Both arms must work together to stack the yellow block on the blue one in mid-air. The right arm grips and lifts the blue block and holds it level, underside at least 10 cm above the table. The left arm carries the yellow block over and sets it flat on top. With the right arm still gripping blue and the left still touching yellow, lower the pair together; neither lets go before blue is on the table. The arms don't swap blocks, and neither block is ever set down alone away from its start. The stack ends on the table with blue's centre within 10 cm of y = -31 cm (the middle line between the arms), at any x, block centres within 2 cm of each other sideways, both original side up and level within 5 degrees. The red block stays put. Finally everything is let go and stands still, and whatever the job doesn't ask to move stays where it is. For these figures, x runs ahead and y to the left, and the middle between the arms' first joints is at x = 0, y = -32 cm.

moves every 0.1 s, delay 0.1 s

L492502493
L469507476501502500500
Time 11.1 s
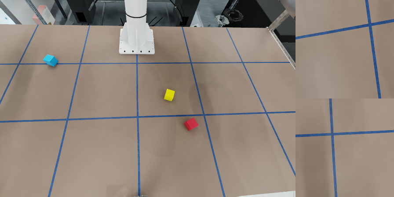C566 R283618326491600500400491501088 L709622343516598510402515511087

L432516451502504500500
L383528427503506500500
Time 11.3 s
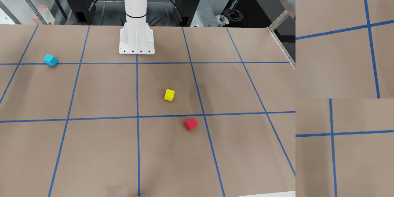C566 R283618326491600500400491501088 L705623340516598510402515512087

L395526437503505500500
L353537430504506501500
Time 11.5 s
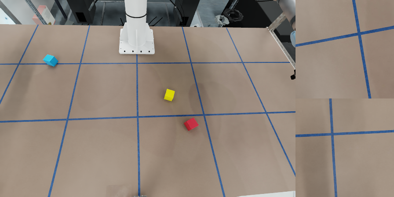C566 R283618326491600500400491501088 L691626331516598511402515515087

L384529450503505501500
L337540449504506502500
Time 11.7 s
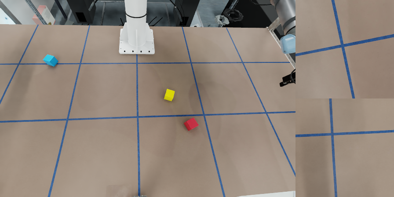C566 R283618326491600500400491501088 L676630323516598512403514517087

L370532464503505501500
L401524476503503501500
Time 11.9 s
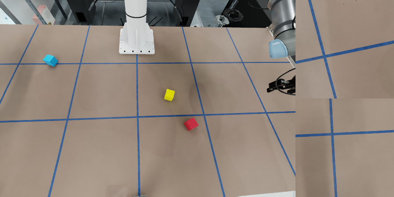C566 R283618326491600500400491501088 L659634318516598513403513520087

L356534481504505502500
L386527488503503502500
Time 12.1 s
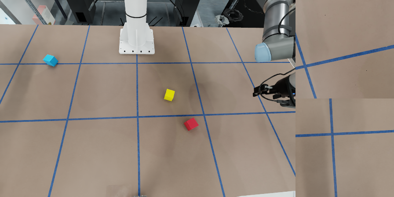C566 R283618326491600500400491501088 L646637315516598514403513521087

L324538497505505504500
L358530501504504503500
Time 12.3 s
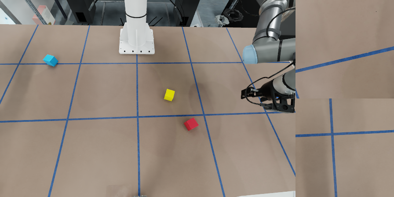C566 R283618326491600500400491501088 L629641313515598515403511523087

L391522504503503502500
L354527519504504504500
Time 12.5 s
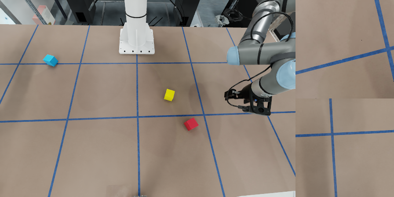C566 R283618326491600500400491501088 L610645314514598517404509525087

L387520518503503503500
L341525535505504504500
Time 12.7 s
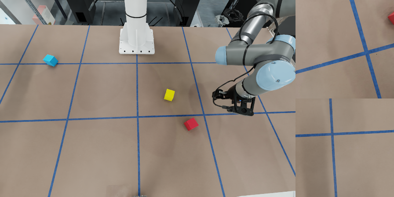C566 R283618326491600500400491501088 L596647315513598518404508526087

L375519531504503503500
L352519546506503504500
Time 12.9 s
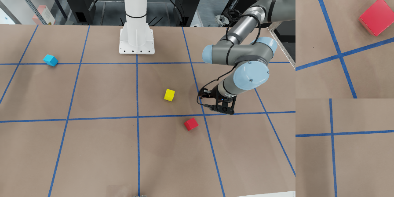C566 R283618326491600500400491501088 L579650319512597519404506528087

L389513537504502503500
L386511544505502504500
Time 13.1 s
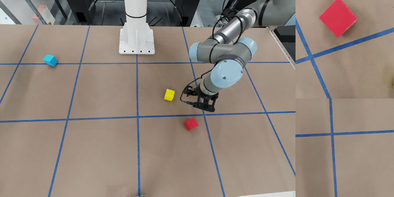C566 R283618326491600500400491501088 L563652324510597521404504529087

L406508539504502503500
L431505530503501502500
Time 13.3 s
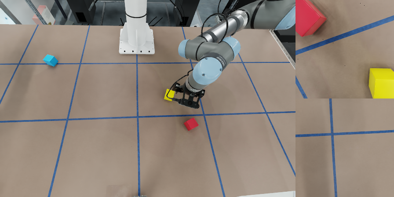C566 R283618326491600500400491501088 L551653329509597523405502530087

L455503521
L475501512
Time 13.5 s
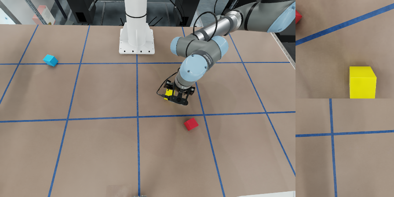C566 R283618326491600500400491501088 L543654332508597524405501530087

L488501506
L494500503
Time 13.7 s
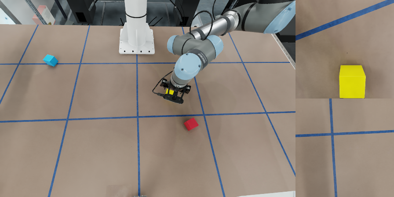C566 R283618326491600500400491501088 L541654333508597524405500530087

L497500502
L498500501
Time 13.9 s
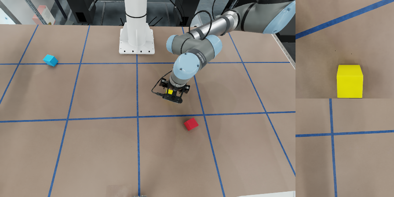C566 R283618326491600500400491501088 L540654334508597524405500530087

hold
hold
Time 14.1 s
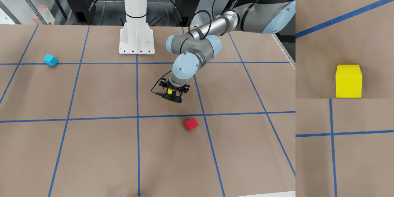C566 R283618326491600500400491501088 L540654334508597524405500530087

hold
hold
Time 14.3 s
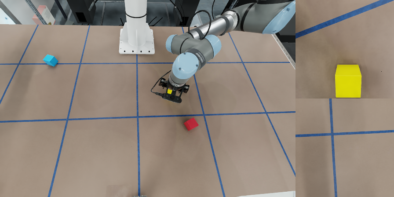C566 R283618326491600500400491501088 L539654334508597524405500530087

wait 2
R502502500501501500500
R505504500501503501500
R508506501502506501500
R512509501503508502500
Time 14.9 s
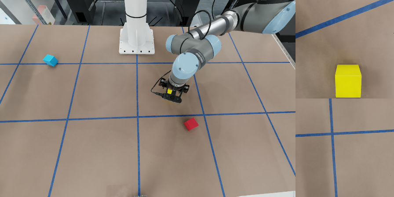C566 R283618326491600500400491503088 L539654334508597524405500530087

R516511501504511503500
R520514502504513504500
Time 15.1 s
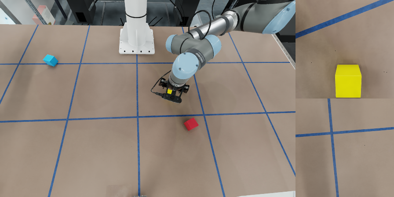C566 R285620327491600502401490506088 L540654334508597524405500530087

R523516503505515505500
R526519504505518506500
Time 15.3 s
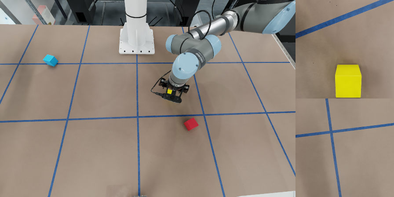C566 R287621327489599505401489512088 L540654334508597524405500531087

R529521505506520507500
R532523507506521508500
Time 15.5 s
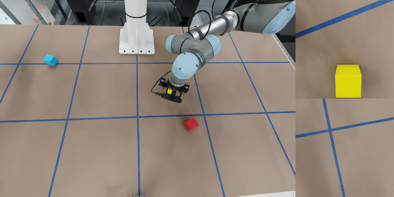C566 R290624328487599508403486519088 L540654334508597524405500530087

R535524509506523510500
R537526511506524511500
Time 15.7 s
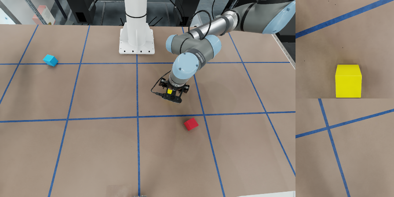C566 R294627328485598512406482527088 L540654334508597524405500530087

R539527513506525513500
R541528515505526514500
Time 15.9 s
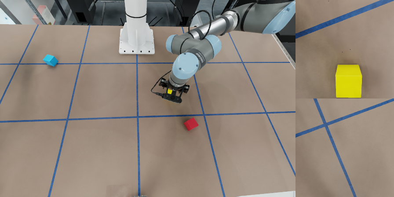C566 R298630330481597516410477536088 L540654334508597524405500530087

R543529518504527516500
R544529520503527518500
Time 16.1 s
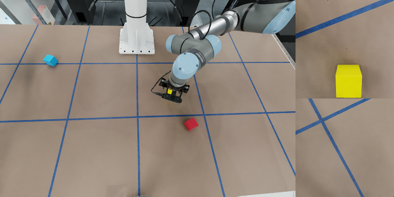C566 R303633332478595521416470545088 L540654334508597524405500530087

R545530523502527519500
R546529526501527521500
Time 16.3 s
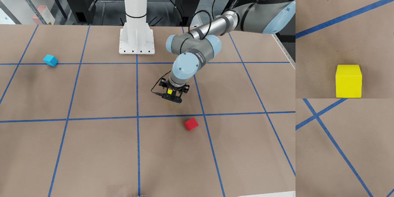C566 R308637334473593525424463554088 L540654334508597524405500530087

R546529528500527522500
R546528531499527523500
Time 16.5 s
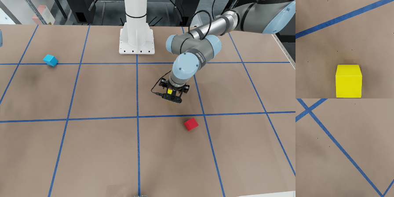C566 R314641337468590529435457562088 L540654334508597524405501530087

R546528533497526524500
R545527535496525525500
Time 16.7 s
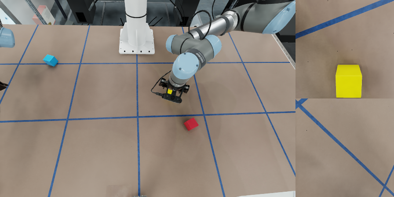C566 R319644341463587533447451569088 L540654334508597524405500530087

R545525537494524526500
R544524539493523526500
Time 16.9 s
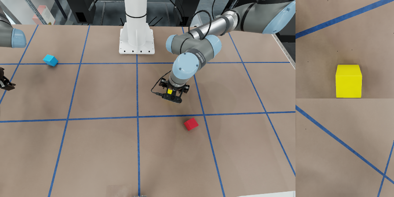C566 R325647345458583536460447575088 L540654334508597524405501530087

R543522540491521526500
R542521542490520526500
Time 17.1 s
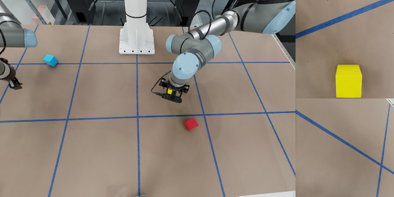C566 R330650350452579538473446580088 L540654334508597524405500530087

R540519543488518526500
R539517543487517526500
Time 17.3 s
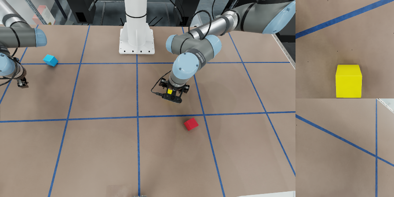C566 R335653355447575539486447584088 L540654334508597524405501530087

R537515544486516526500
R535514544485514525500
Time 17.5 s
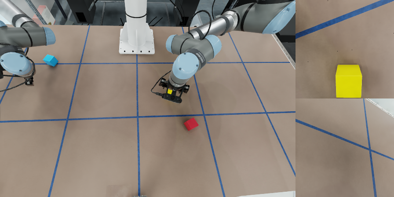C566 R340655360441571539498451587088 L540654334508597524405500530087

R533512543485513524500
R531510542484511523500
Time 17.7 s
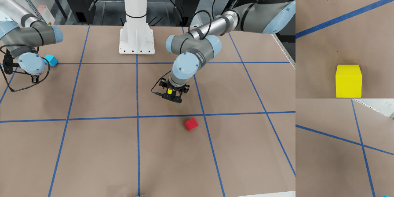C566 R344657366436567538508456590088 L540654334508597524405500530087

R529509541484510521500
R527507540484508520500
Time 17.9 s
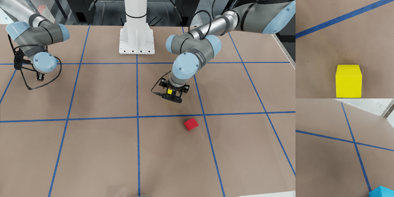C566 R347658371432563537516463592088 L540654334508597524405500530087

R525506538484507518500
R523505536484506517500
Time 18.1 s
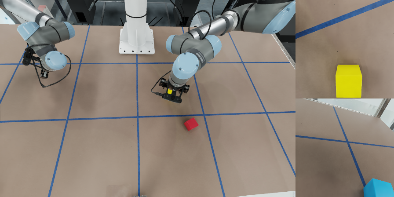C566 R351659375428560536522471593088 L540654334508597524405500530087

R521504534485505515500
R519503532485504514500
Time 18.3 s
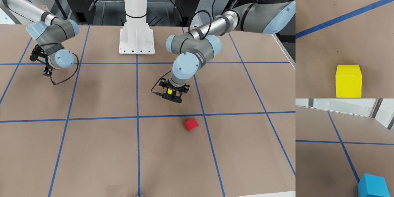C566 R353660380425557534526479594088 L540654334508597524405500530087

R517502529486503512500
R515501525488503511500
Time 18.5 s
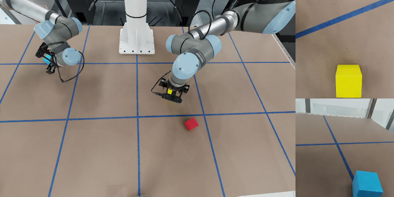C566 R355660383422554532529486595088 L540654334508597524405500530087

R513500522489502509500
R511500518491502507500
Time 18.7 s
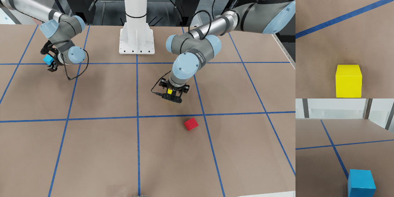C566 R357660386420552530531492595088 L540654334508597524405501530087

R508500514493501506500
R506500510495501504500
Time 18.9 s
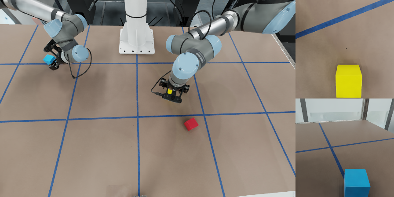C566 R358660388419551529531497595088 L540654334508597524405500530087

R504500506497500502500
R503500504
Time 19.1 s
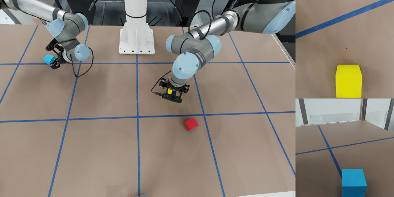C566 R359660390418550528532499595088 L540654334508597524405501530087

R502500502
hold
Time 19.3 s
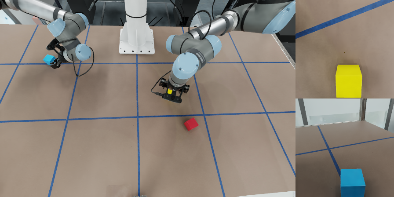C566 R359660390418550528532499595088 L540654334508597524405501530087

hold
hold
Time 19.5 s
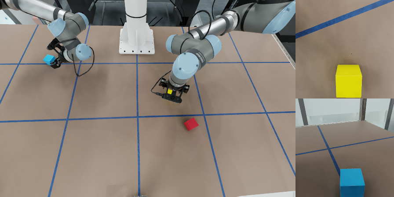C566 R359660390418550527531500595088 L540654334508597524405501530087

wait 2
R496503501 L500506500
R491507503 L500511500
R487511505 L501517500
R486510505 L500516501
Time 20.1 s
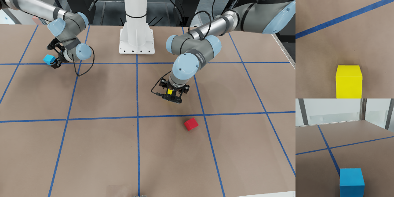C566 R358661390418550527531500595088 L540655334508597524405500530087

R485512505500499501500 L501518501
R484512506 L502519502
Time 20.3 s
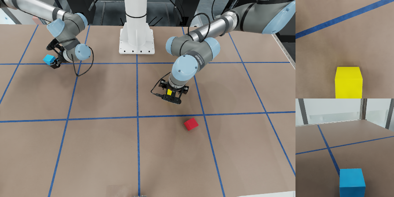C566 R357662391418550527531500595088 L540657334508597524405500530087

R484513506 L502520502
R484512505 L502519502
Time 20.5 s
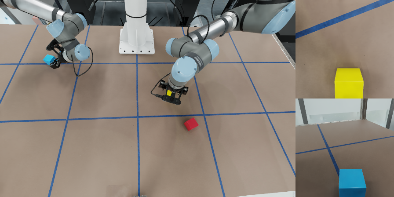C566 R355664392418550527531500595088 L540659334508597524405500530087

R485511505500499500500 L501518501
R486510504 L501517501
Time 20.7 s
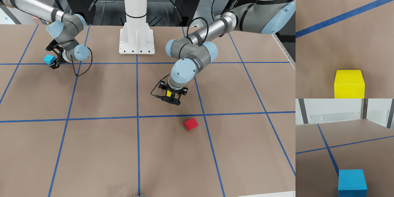C566 R353665392417550526530500595088 L540661334508597524405500530087

R487510504 L501516501
R488509504 L501515501
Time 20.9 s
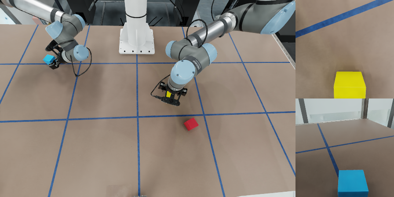C566 R352666393417550526530500595088 L540663334508597524405500530087

R489509504 L501513501
R490508503500499500500 L501512501
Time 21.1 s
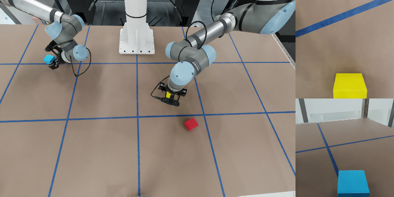C566 R351667393417550526530500595088 L540665334508597524405500530087

R491506503 L501510501
R492506502 L501510501
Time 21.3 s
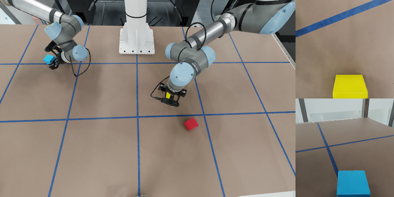C566 R350668394417550526529500596088 L540666334508597524405500530087

R492505502 L501509501
R493505502 L501508501
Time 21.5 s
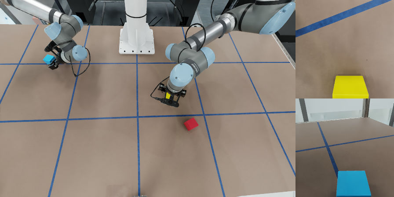C566 R349669394417550525529500596088 L540667334508597524405500530087

R493505502 L501508501
R493504502 L501507501
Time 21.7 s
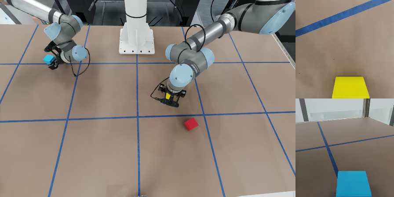C566 R348669394417550525529500596088 L540668334508597524405500530087

R494504502 L501507501
R494504502 L501506501
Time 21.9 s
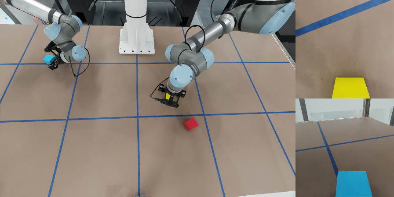C566 R348670394417550525529500596088 L540668334508597524405500530087

R495504501 L501506501
R495503501 L501506501
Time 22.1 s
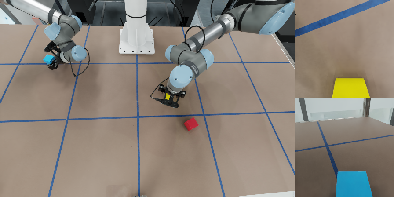C566 R347670395417550525529500596088 L540669334508597524405500530087

R495503501 L501506501
R495503502 L501506501
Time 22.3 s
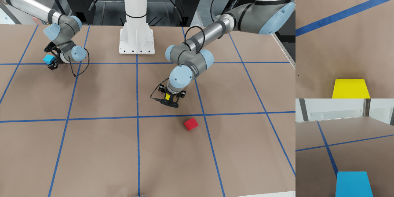C566 R347670395417550525529500596088 L540669334508597524405500530087

R495503502 L501506501
R495503502 L501505501
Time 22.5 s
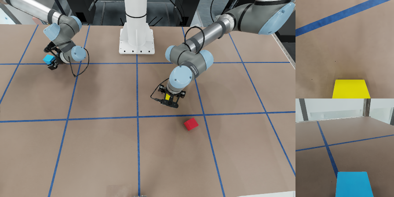C566 R346671395417550525529500596088 L540670334508597524405500530087

R495503502 L501505501
R495503501 L501505501
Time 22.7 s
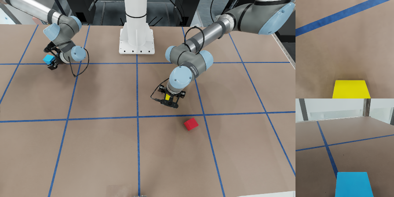C566 R346671395417550525529500596088 L540670334508597524405500530087

R495503501 L501505501
R496503501 L501505502
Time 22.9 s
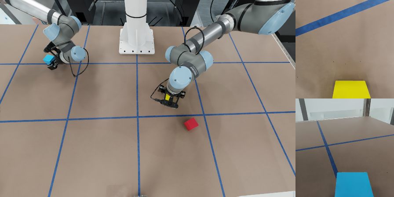C566 R346671395417550525529500596088 L540671334508597524405500530087

R497502501 L501504501
R497502501 L501503501
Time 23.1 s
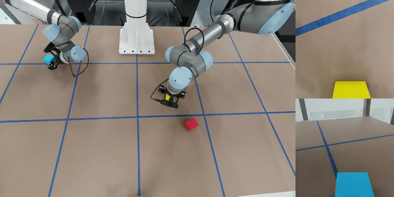C566 R345672395417550525529500596088 L540671334508597524405500530087

R498501501 L501502501
R498501501 L500502501
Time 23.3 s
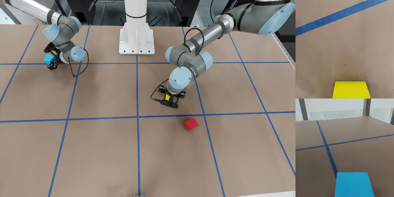C566 R345672395417550525529500596088 L540672334508597524405500530087

L500502501
hold
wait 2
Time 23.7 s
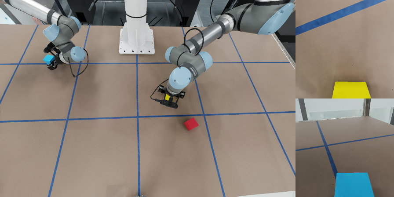C566 R345672395417550525529500596088 L540672334508597524405500530087

hold
hold
R500500499500500500460 L500499500500500500460
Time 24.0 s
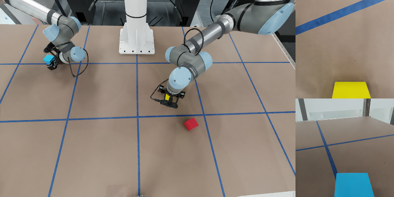C566 R345672396417550525529500596088 L540672334508597524405501530087

R500500500500500500460 L500499500500500500460
R501500500500500500460 L500499500500500500460
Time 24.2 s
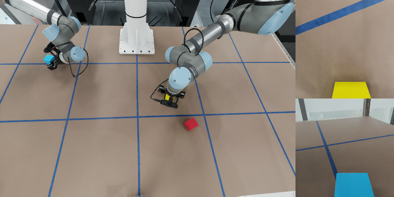C566 R345672396417550525529500596088 L540672334508597524405501530087

R501500500
R501500500500500500460 L500499500500500500460
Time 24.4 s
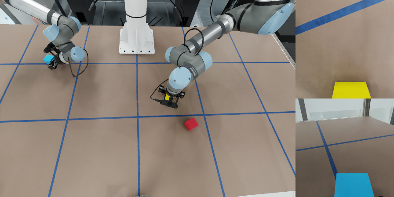C566 R345672396417550525529500596063 L540672334508597524405501530064

R501500500500500500460 L500499500500500501460
R501500499500500500460 L500500500500500501460
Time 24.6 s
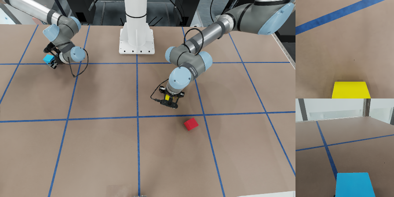C566 R345672396417550525529500596051 L540672334508597524405501530051

R501500500500500500460 L500500500500500500460
R500500500500500500460 L500500499500500500460
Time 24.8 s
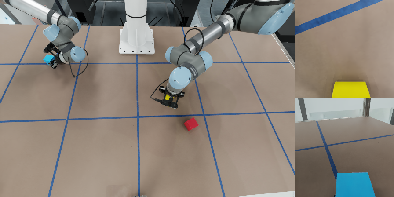C566 R345672396417550525529500596051 L540672335508597524405500530051

R500500500
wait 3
R500497499 L500497499
R501495499500499500490 L500495499
R505490497500496500490 L500490499
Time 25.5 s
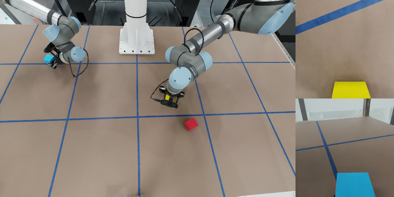C566 R345672396417550525529500596051 L541672335508597525405500530051

R508486495500493500490 L499485498500499500490
R516480490500487500490 L498478496500498501490
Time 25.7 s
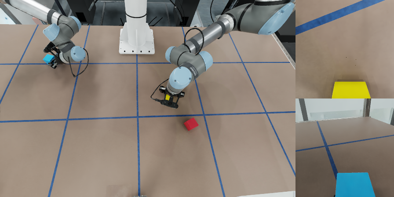C566 R345670395417550524528500596051 L541671334509597525405501530051

R524476487500481500490 L497474495500496501490
R531473482500476500490 L497470493500496501490
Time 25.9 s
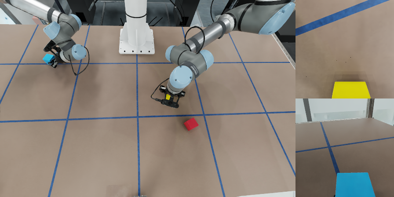C566 R347668394416550519522500598051 L541668334508597525404500529051

R536471480500473500490 L497468492500495500490
R540471478500470500490 L497467492500494500490
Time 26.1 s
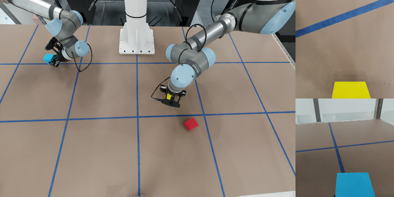C566 R351665392414550510512500599051 L540665333507597525404500528051

R542470476500469500490 L497467491500494500490
R544470476500467500490 L497467491500494500490
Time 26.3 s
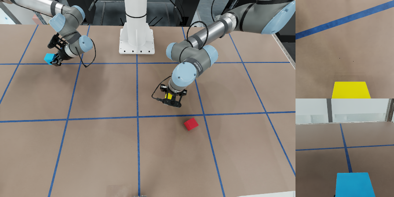C566 R356661389413550499499500600051 L540661332507597525403500525051

R545470475500467500490 L497467491500494500490
R545470475500467500490 L496467491499494500490
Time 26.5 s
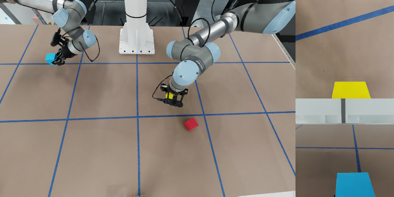C566 R361658386414550488486500599051 L540657331506596525403500523051

R546469475500466500490 L496467491499494500490
R546469475500466500490 L496467491499494501490
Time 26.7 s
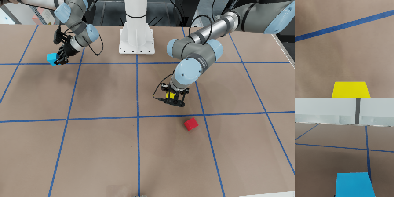C566 R366654383417550476472500596051 L539653330506597525402501520051

R546469475500466500490 L497467491500494501490
R546469475500466500490 L497467491500494501490
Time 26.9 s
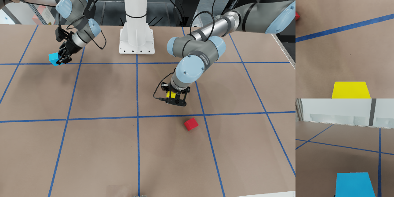C566 R371651380421550464459500591051 L539649329505597525402500518051

R547470476500466500490 L497466491500494500490
R547470476500466500490 L497466491500494500490
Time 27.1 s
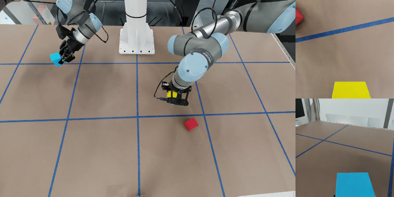C566 R377647377427550453446500584051 L539646328504597525401500515051

R546469476500466500490 L497466491500494500490
R546469476500467500490 L497467491500493500490
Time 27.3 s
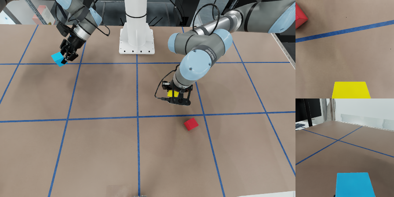C566 R383644374434550443435500576051 L539642326504597526401500513051

R546469476500467500490 L496467491500493500490
R547469476500467500490 L496467490500493500490
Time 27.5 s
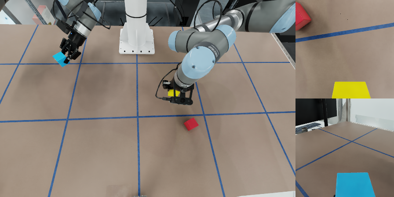C566 R388640370443550435425500566051 L538638325503597526401500510051

R547469476500466500490 L496467490500494500490
R547469476500466500490 L497467490500494500490
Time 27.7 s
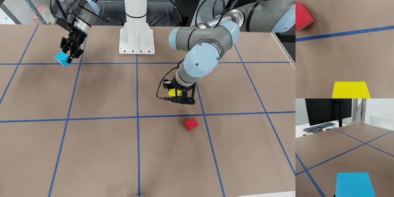C566 R394636367453550428416500555051 L538634324502597526400501507051

R546469477499466500490 L497467491500494501490
R546468477499466500490 L497466491500494501490
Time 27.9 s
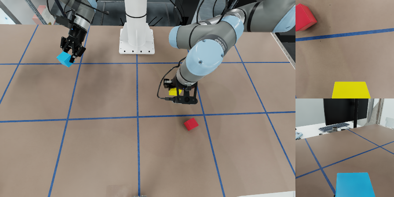C566 R399633364464551422409500542051 L538630323502597526400501505051

R546468477499466500490 L497466491500494501490
R544469478499468500490 L497468491500494500490
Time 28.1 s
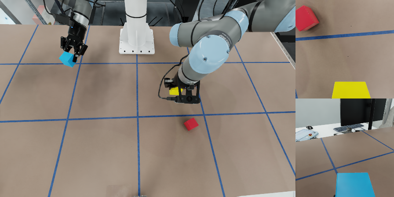C566 R405630362475551417404500529051 L537626322501597526400500502051

R541470479499470500490 L497470492500494500490
R535473482499475500490 L497474493499495500490
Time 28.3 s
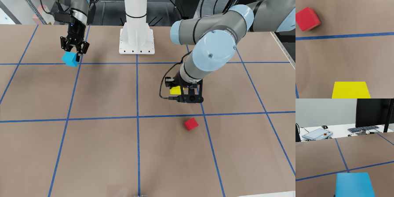C566 R411626359487551415401500515051 L537623321500597526400500500051

R529477484499478500490 L497477494499496500490
R519484489499485501490 L498484496
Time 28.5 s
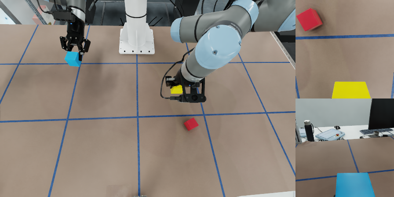C566 R415623357496551414400500505051 L537620320500597526400500498051

R511490493499490500490 L498489497
R505494496499495500490 L499494499
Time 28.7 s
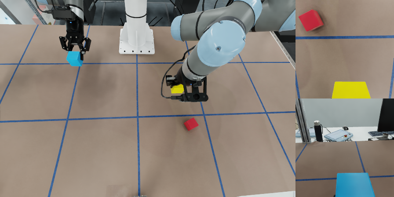C566 R417621356501550414400500499051 L537618319500597526400500497051

R502497497 L499496499
R500498498 L499498500
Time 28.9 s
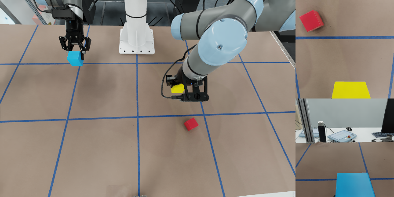C566 R418621355503550413400500497051 L537617319499597526400500496051

L499498500
hold
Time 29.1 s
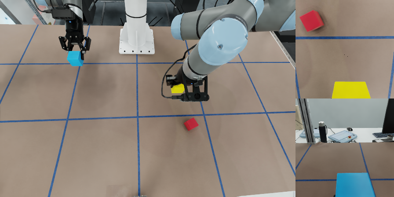C566 R418621355503550413400500496051 L537617319499597525400500496051

hold
hold
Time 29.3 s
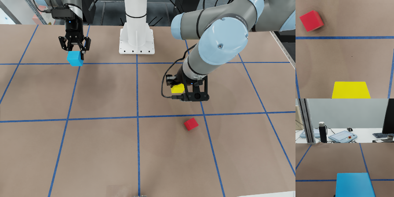C566 R418620355503550413400500496051 L537617319499597525400500496051

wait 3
R504504499
R514515496
R529529489501501501490
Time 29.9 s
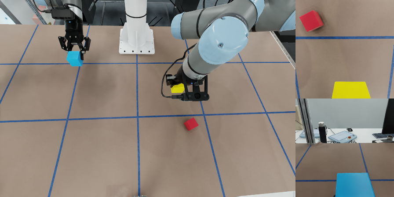C566 R418621355503550413400500497051 L536617319499597525400500496051

R550544481
R571554470
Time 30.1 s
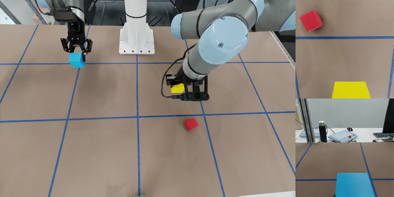C566 R422625353502550413400500497051 L536617319499597525400500496051

R592558459
R609554448
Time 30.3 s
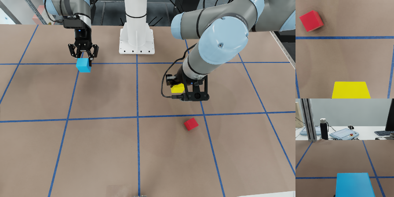C566 R430632350502550414400499497051 L536617319499597525400500496051

R589539456
R596530450
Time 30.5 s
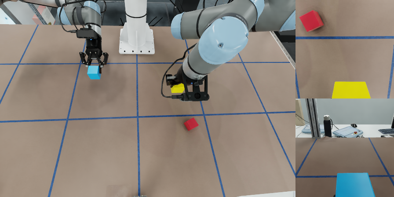C566 R443639344502550414400499498051 L536617319499597525400500496051

R599519446
R602511443500499499490
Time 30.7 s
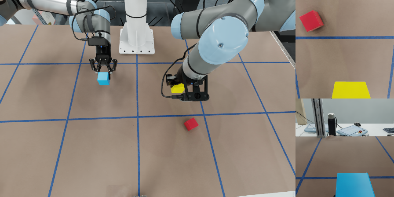C566 R453643338501550414400499498051 L536617319499597525400500496051

R596503445
R577498455
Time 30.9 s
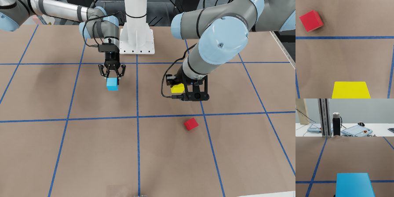C566 R465644331502550414400499497051 L536617319499597525400500496051

R552496469
R531496482
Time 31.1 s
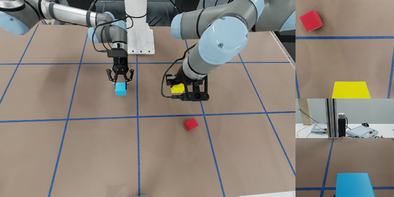C566 R474644325502550414400499497051 L536617319499597525400500496051

R517497490
R509498496
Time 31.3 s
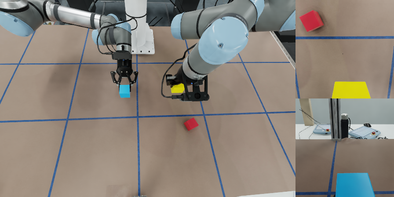C566 R477644324502550414400499497051 L536617319499597525400500496051

R505499498
R503499499
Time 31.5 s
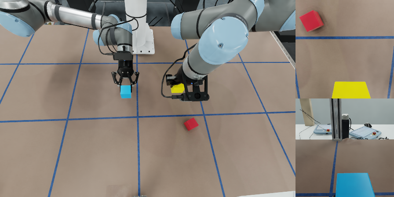C566 R478643323502550414400499497051 L536617319499597525400500496051

R502499500
hold
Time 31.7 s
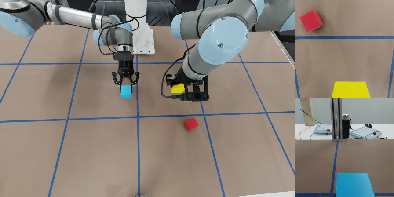C566 R478643323503550414400500497051 L536617319499597525400500496051

hold
L488503499
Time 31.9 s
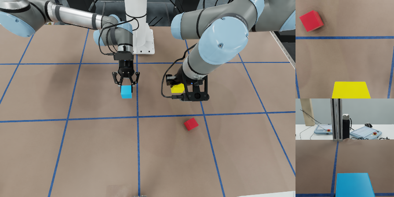C566 R478643323503550414400500497051 L536617319499597525400500496051

L456510496
L411519495
L366525500
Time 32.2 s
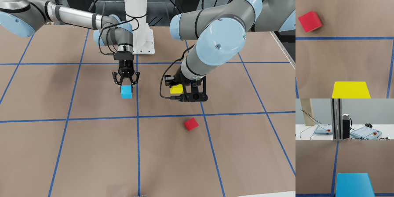C566 R478643323503550414400500497051 L531618318499597525400500496051

L383521502
L366520511
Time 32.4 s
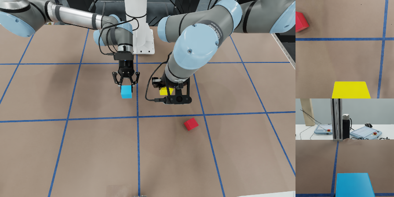C566 R478643323503550414400500497051 L515621318499597525400500496051

L402514511
L396512517
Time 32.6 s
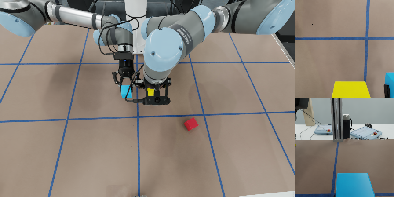C566 R478643323503550414400500497051 L501624319499597525400500496051

L412508518
L434506515
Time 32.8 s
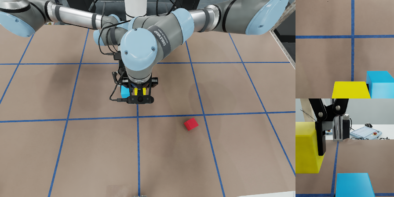C566 R478643323503550414400500497051 L490625320499597525400500496051

L456503511
L475502507
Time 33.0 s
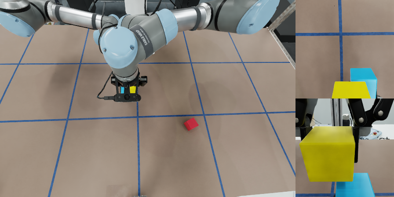C566 R478643323503550414400500497051 L482626322499597525400500496051

L487501504
L493500503
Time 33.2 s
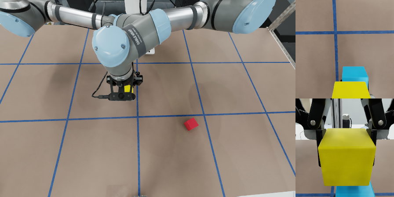C566 R478643323503550414400500497051 L480626323499597525400500496051

L496500502
L497500502
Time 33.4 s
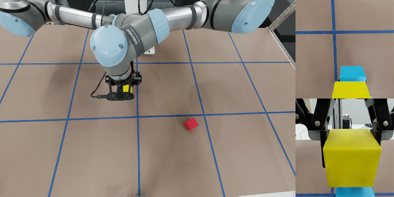C566 R478643323503550414400500497051 L479626323499597525400500496051

hold
hold
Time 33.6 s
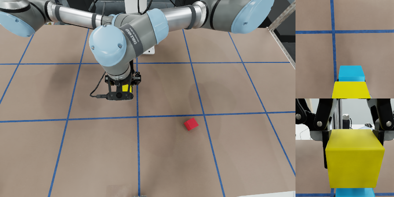C566 R478643323503550414400500497051 L479626323499597525400500496051

hold
hold
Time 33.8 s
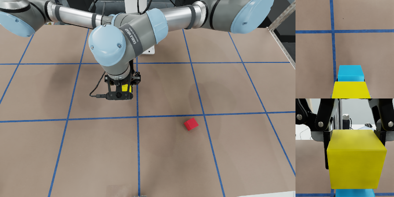C566 R478643323503550414400500497051 L479626323499597525400500496051

hold
L501502500
L500504500
L500506501
L500507501
L501508501
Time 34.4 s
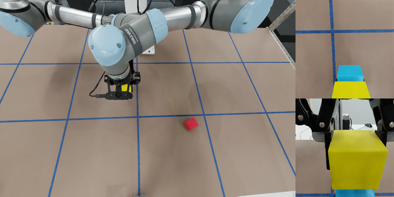C566 R478643323503550414400500497051 L478626324499597525400500496051

L501508501
L502508500
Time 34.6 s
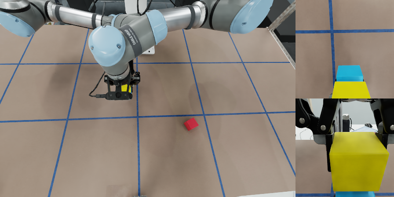C566 R478643323503550414400500497051 L478627324499597525400500496051

L502508500
L502508500
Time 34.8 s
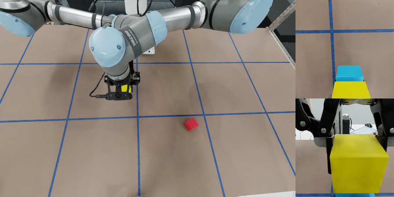C566 R478643323503550414400500497051 L478628324499597525400500496051

L502507500
L502506500
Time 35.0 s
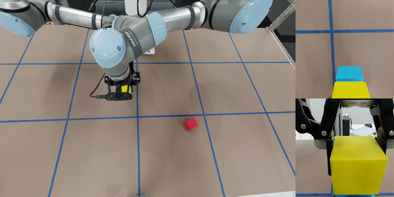C566 R478643323503550414400500497051 L478628324499597525400500496051

L502506500
L502506500
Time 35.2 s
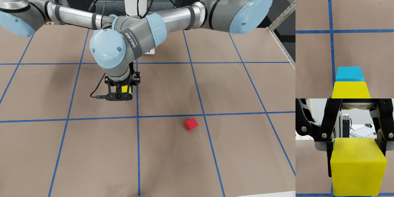C566 R478643323503550414400500497051 L478629324499597525400500496051

L501506500
L501506500
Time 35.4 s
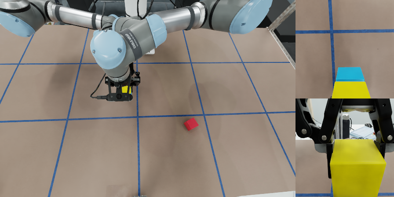C566 R478643323503550414400500497051 L478629324499597525400500496051

L501505501
L501505501
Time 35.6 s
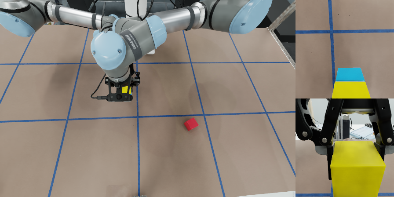C566 R478643323503550414400500497051 L478630324499597525400500496051

L501505500
L501505500
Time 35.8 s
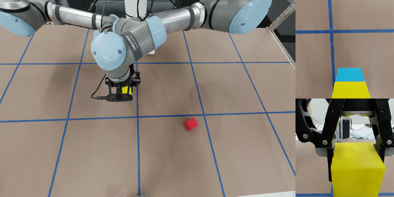C566 R478643323503550414400500497051 L478630324499597525400500496051

L501504500
L501503500
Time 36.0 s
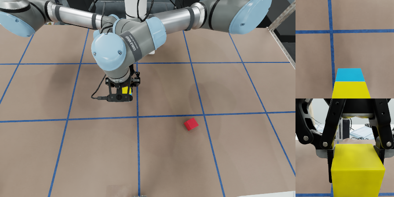C566 R478643323503550414400500497051 L478631324499597525400500496051

L501502500
hold
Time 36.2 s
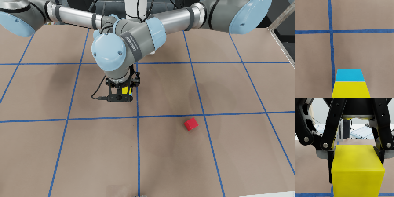C566 R478643323503550414400500497051 L478631324499597525400500496051

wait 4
R500506499 L502507500
R500512499 L502513500
R500517499 L502518500
R501521500 L501522501
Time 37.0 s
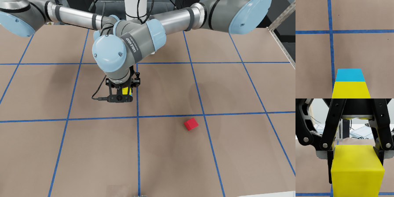C566 R478645323503550414400500497051 L478633324499597525400500496051

R501523500 L501524501
R501524501 L501525501
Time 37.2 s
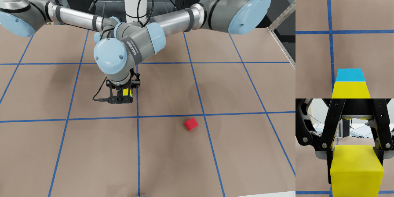C566 R478648323503550414400500497051 L478635324499597525400500496051

R501520501 L501520501
R501520501 L501521501
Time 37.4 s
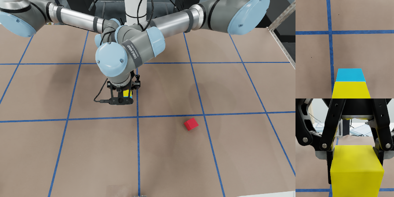C566 R478650323503550414400500497051 L478638324499597525400500496051

R500520500 L501521500
R500522500 L501523500
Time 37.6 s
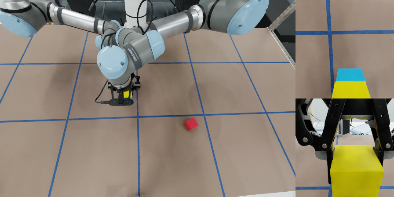C566 R478653323503550414400500497051 L478641324499597525400500496051

R500523500 L501524500
R501523501 L501524500
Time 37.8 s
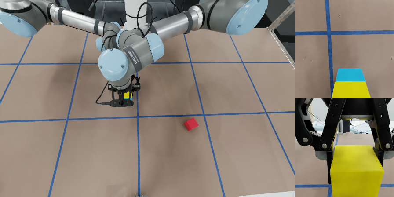C566 R478655323503550414400500497051 L478643324499597525400500496051

R501522501 L501523501
R501520501 L501521501
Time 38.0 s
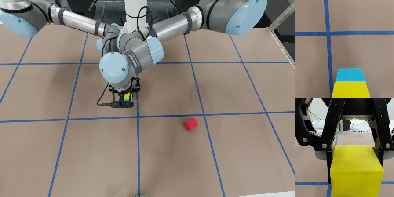C566 R478658323503550414400500497051 L478646324499597525400500496051

R501518501 L501519501
R501517501 L501517500
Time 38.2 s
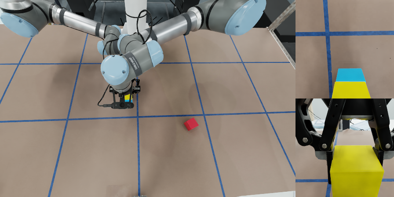C566 R478661323503550414400499497051 L478649324499597525400500496051

R501516500 L501516500
R500514500 L501515500
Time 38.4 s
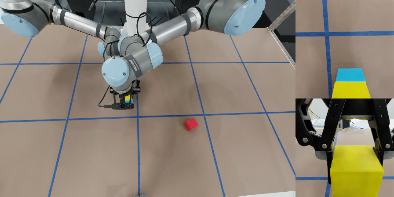C566 R478663323503550414400500497051 L478651324499597525400500496051

R500513500 L501514500
R500512500 L501512500
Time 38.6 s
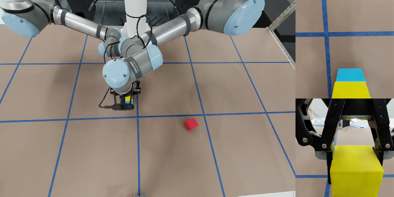C566 R478664323503550414400500497051 L478652324499597525400500496051

R500510500 L501511500
R501509500 L500510500
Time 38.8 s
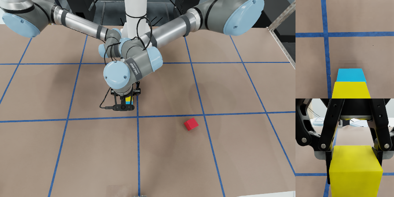C566 R478666323503551414400500497051 L478654324499597525400500496051

R501508500 L500509500
R501507500 L500508500
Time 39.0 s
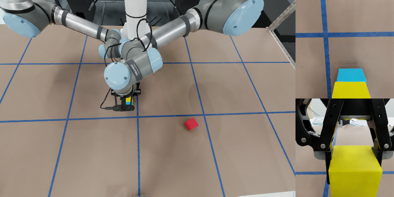C566 R478667323503551414400499497051 L478655324499597525400500496051

R501506500 L500507500
R501506500 L500506500
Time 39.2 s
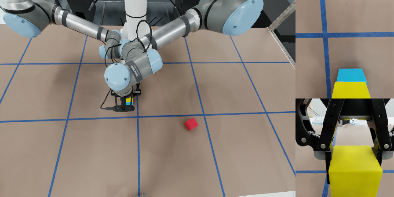C566 R478668323503551414400499497051 L478656324499597525400500496051

R501505500 L500505500
R501505500 L500505500
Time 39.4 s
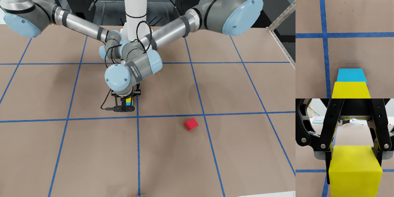C566 R478669323503551414400499497051 L478657324499597525400500496051

R501504501 L500504500
R500504501 L500504501
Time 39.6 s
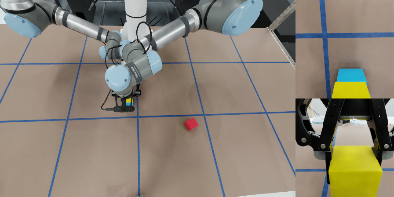C566 R478669323503551414400499497051 L478657324499597525400500496051

R500504501 L500504501
R500504500 L500504500
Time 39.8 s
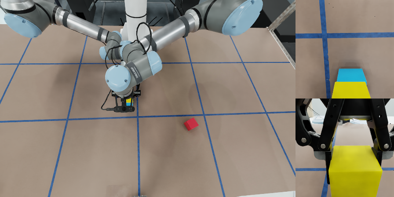C566 R478670323503550414400500497051 L478658324499597525400500496051

R501504500 L500504500
R501504500 L500504500
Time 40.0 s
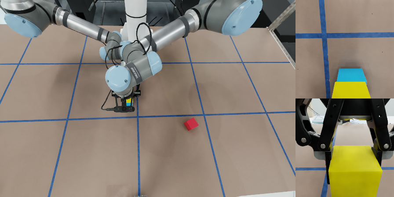C566 R478670323503550414400500497051 L478658324499597525400500496051

R501503500 L500503500
R501503500 L500503500
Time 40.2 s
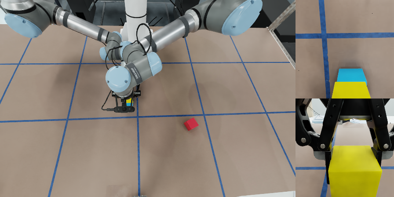C566 R478671323503550414400499497051 L479659324499597525400500496051

R500503500 L500502500
R500503500 L500502500
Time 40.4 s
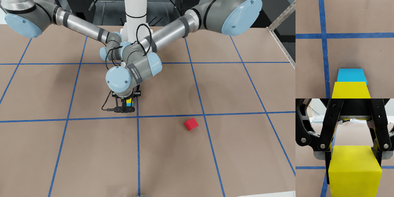C566 R478671323503550414400500497051 L479659324499597525400500496051

R500502500
R500502501
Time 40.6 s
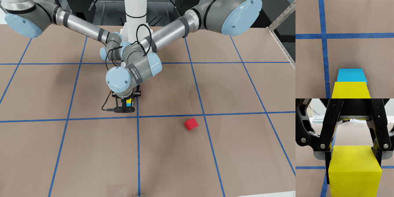C566 R478671323503550414400500497051 L479659324499597525400500496051

R500502501
R500502501
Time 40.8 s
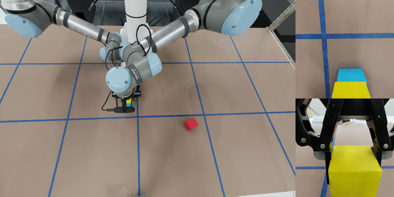C566 R478671323503550413400500497051 L479659324499597525400500496051

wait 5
R500501501500500500537 L500501501501500500537
R500501501500500500537 L500501501501500500537
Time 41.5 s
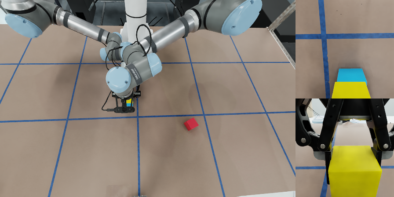C566 R478671323503550413400500497051 L478659324499597525400500496051

R500501501500500500537 L500501501501500500537
R500501501500500500537 L500500501500500500537
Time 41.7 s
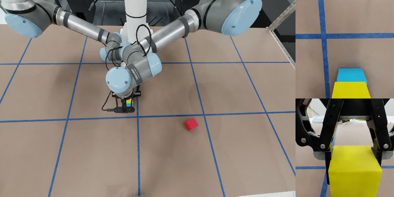C566 R478671323503550413400500497054 L478660324499597526400500496052

R500501501500500500534 L500500500500500500535
R500502501500500500519 L499499500500500500520
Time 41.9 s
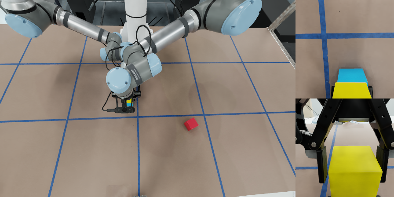C566 R478671323503550413400500497083 L479660324499597526400500496081

R501501501500500500505 L499499500500500500506
hold
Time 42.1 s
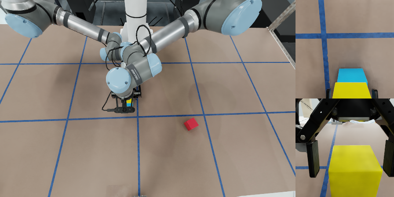C566 R478672323503550413400500497087 L479660324499597526400500496087

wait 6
R499495502 L500493498
R499490505 L500487496
R499478512 L501470492
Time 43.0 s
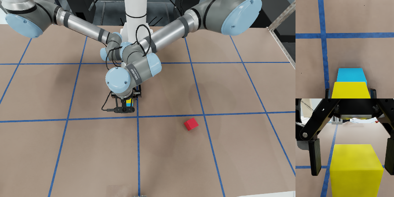C566 R479671323503550413400500497087 L478659324499597526400501496087

R498468518 L501454487
R498459522 L502442482
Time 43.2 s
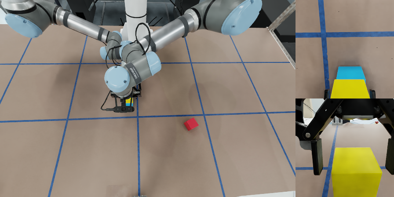C566 R479668325503550413400500497087 L478656323500597526400501496087

R498453525 L502435480
R497455524 L502438481
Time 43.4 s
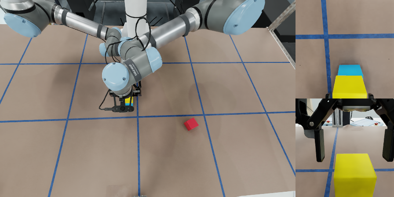C566 R479663328503550413400500497087 L478649321500597526400501496087

R497459522 L502443483
R498471516 L502458487
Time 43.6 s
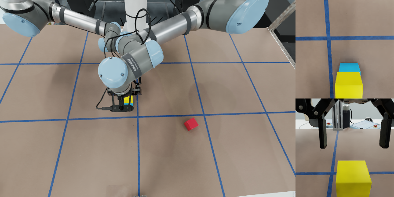C566 R478658330503550413400500497087 L478641319499597526400501496087

R498481510 L502472491
R498490506 L502484494
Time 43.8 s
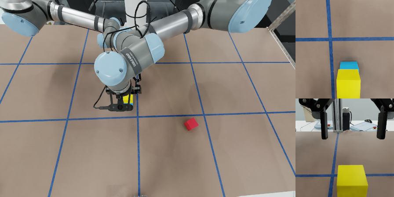C566 R478654332503550413400500497087 L478636318499597526400501496087

R499495503 L502491496
R499498501 L501496497
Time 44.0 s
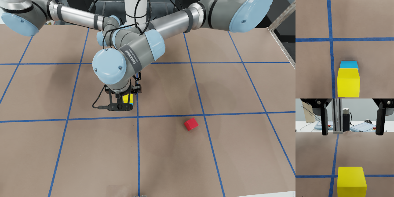C566 R478653333503550413400500497087 L478635317499597526400500496087

L501499498
hold
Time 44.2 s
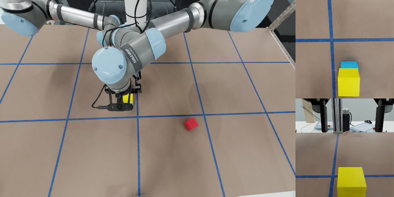C566 R478653333503550413400500497087 L479634317499597526400500496087

L500503500
L500503501
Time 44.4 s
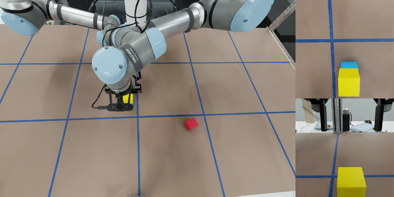C566 R478653333503550413400500497087 L479634317499597526400500496087

L500503501
L500503501
L501503501
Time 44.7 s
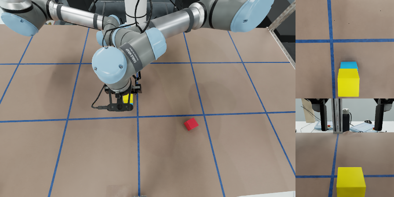C566 R478653333503550413400500497087 L478634317499597526400500496087

L501503501
L500502502
L500502502
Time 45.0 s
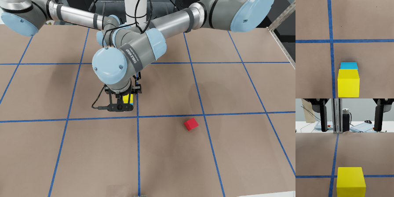C566 R478653333503550413400500497087 L479634317499597526400500496087

hold
hold
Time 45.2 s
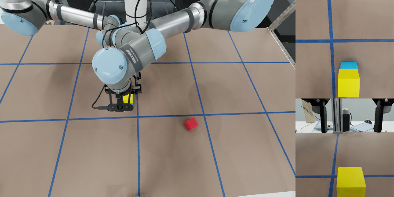C566 R478653333503550413400500497087 L479634317499597526400500496087

hold
hold
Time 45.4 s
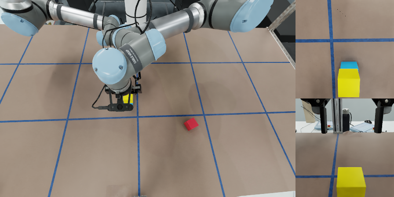C566 R478653333503550413400500497087 L479634317499597526400500496087

hold
hold
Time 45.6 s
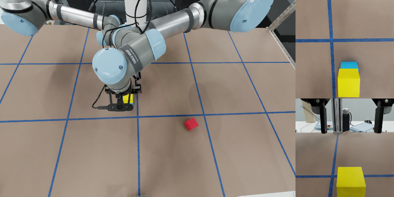C566 R478653333503550413400500497087 L479635317499597526400500496087

hold
hold
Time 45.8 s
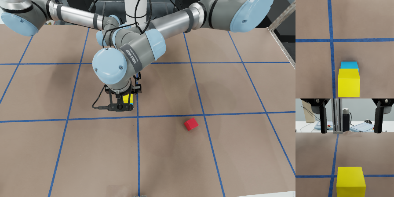C566 R478653333503550413400500497087 L479635317499597526400500496087

hold
hold
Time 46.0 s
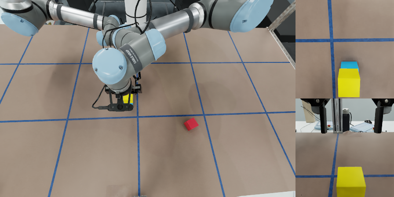C566 R478653333503550413400500497087 L479635317499597526400500496087

hold
hold
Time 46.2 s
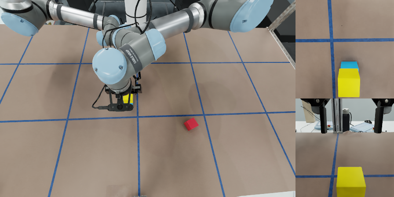C566 R478653333503550413400500497087 L479634317499597526400500496087

hold
hold
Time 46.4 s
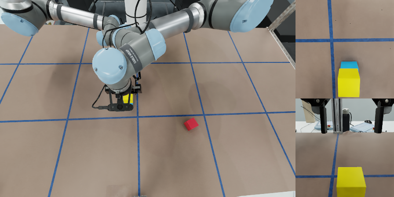C566 R478653333503550413400500497087 L479634317499597526400500496087

done
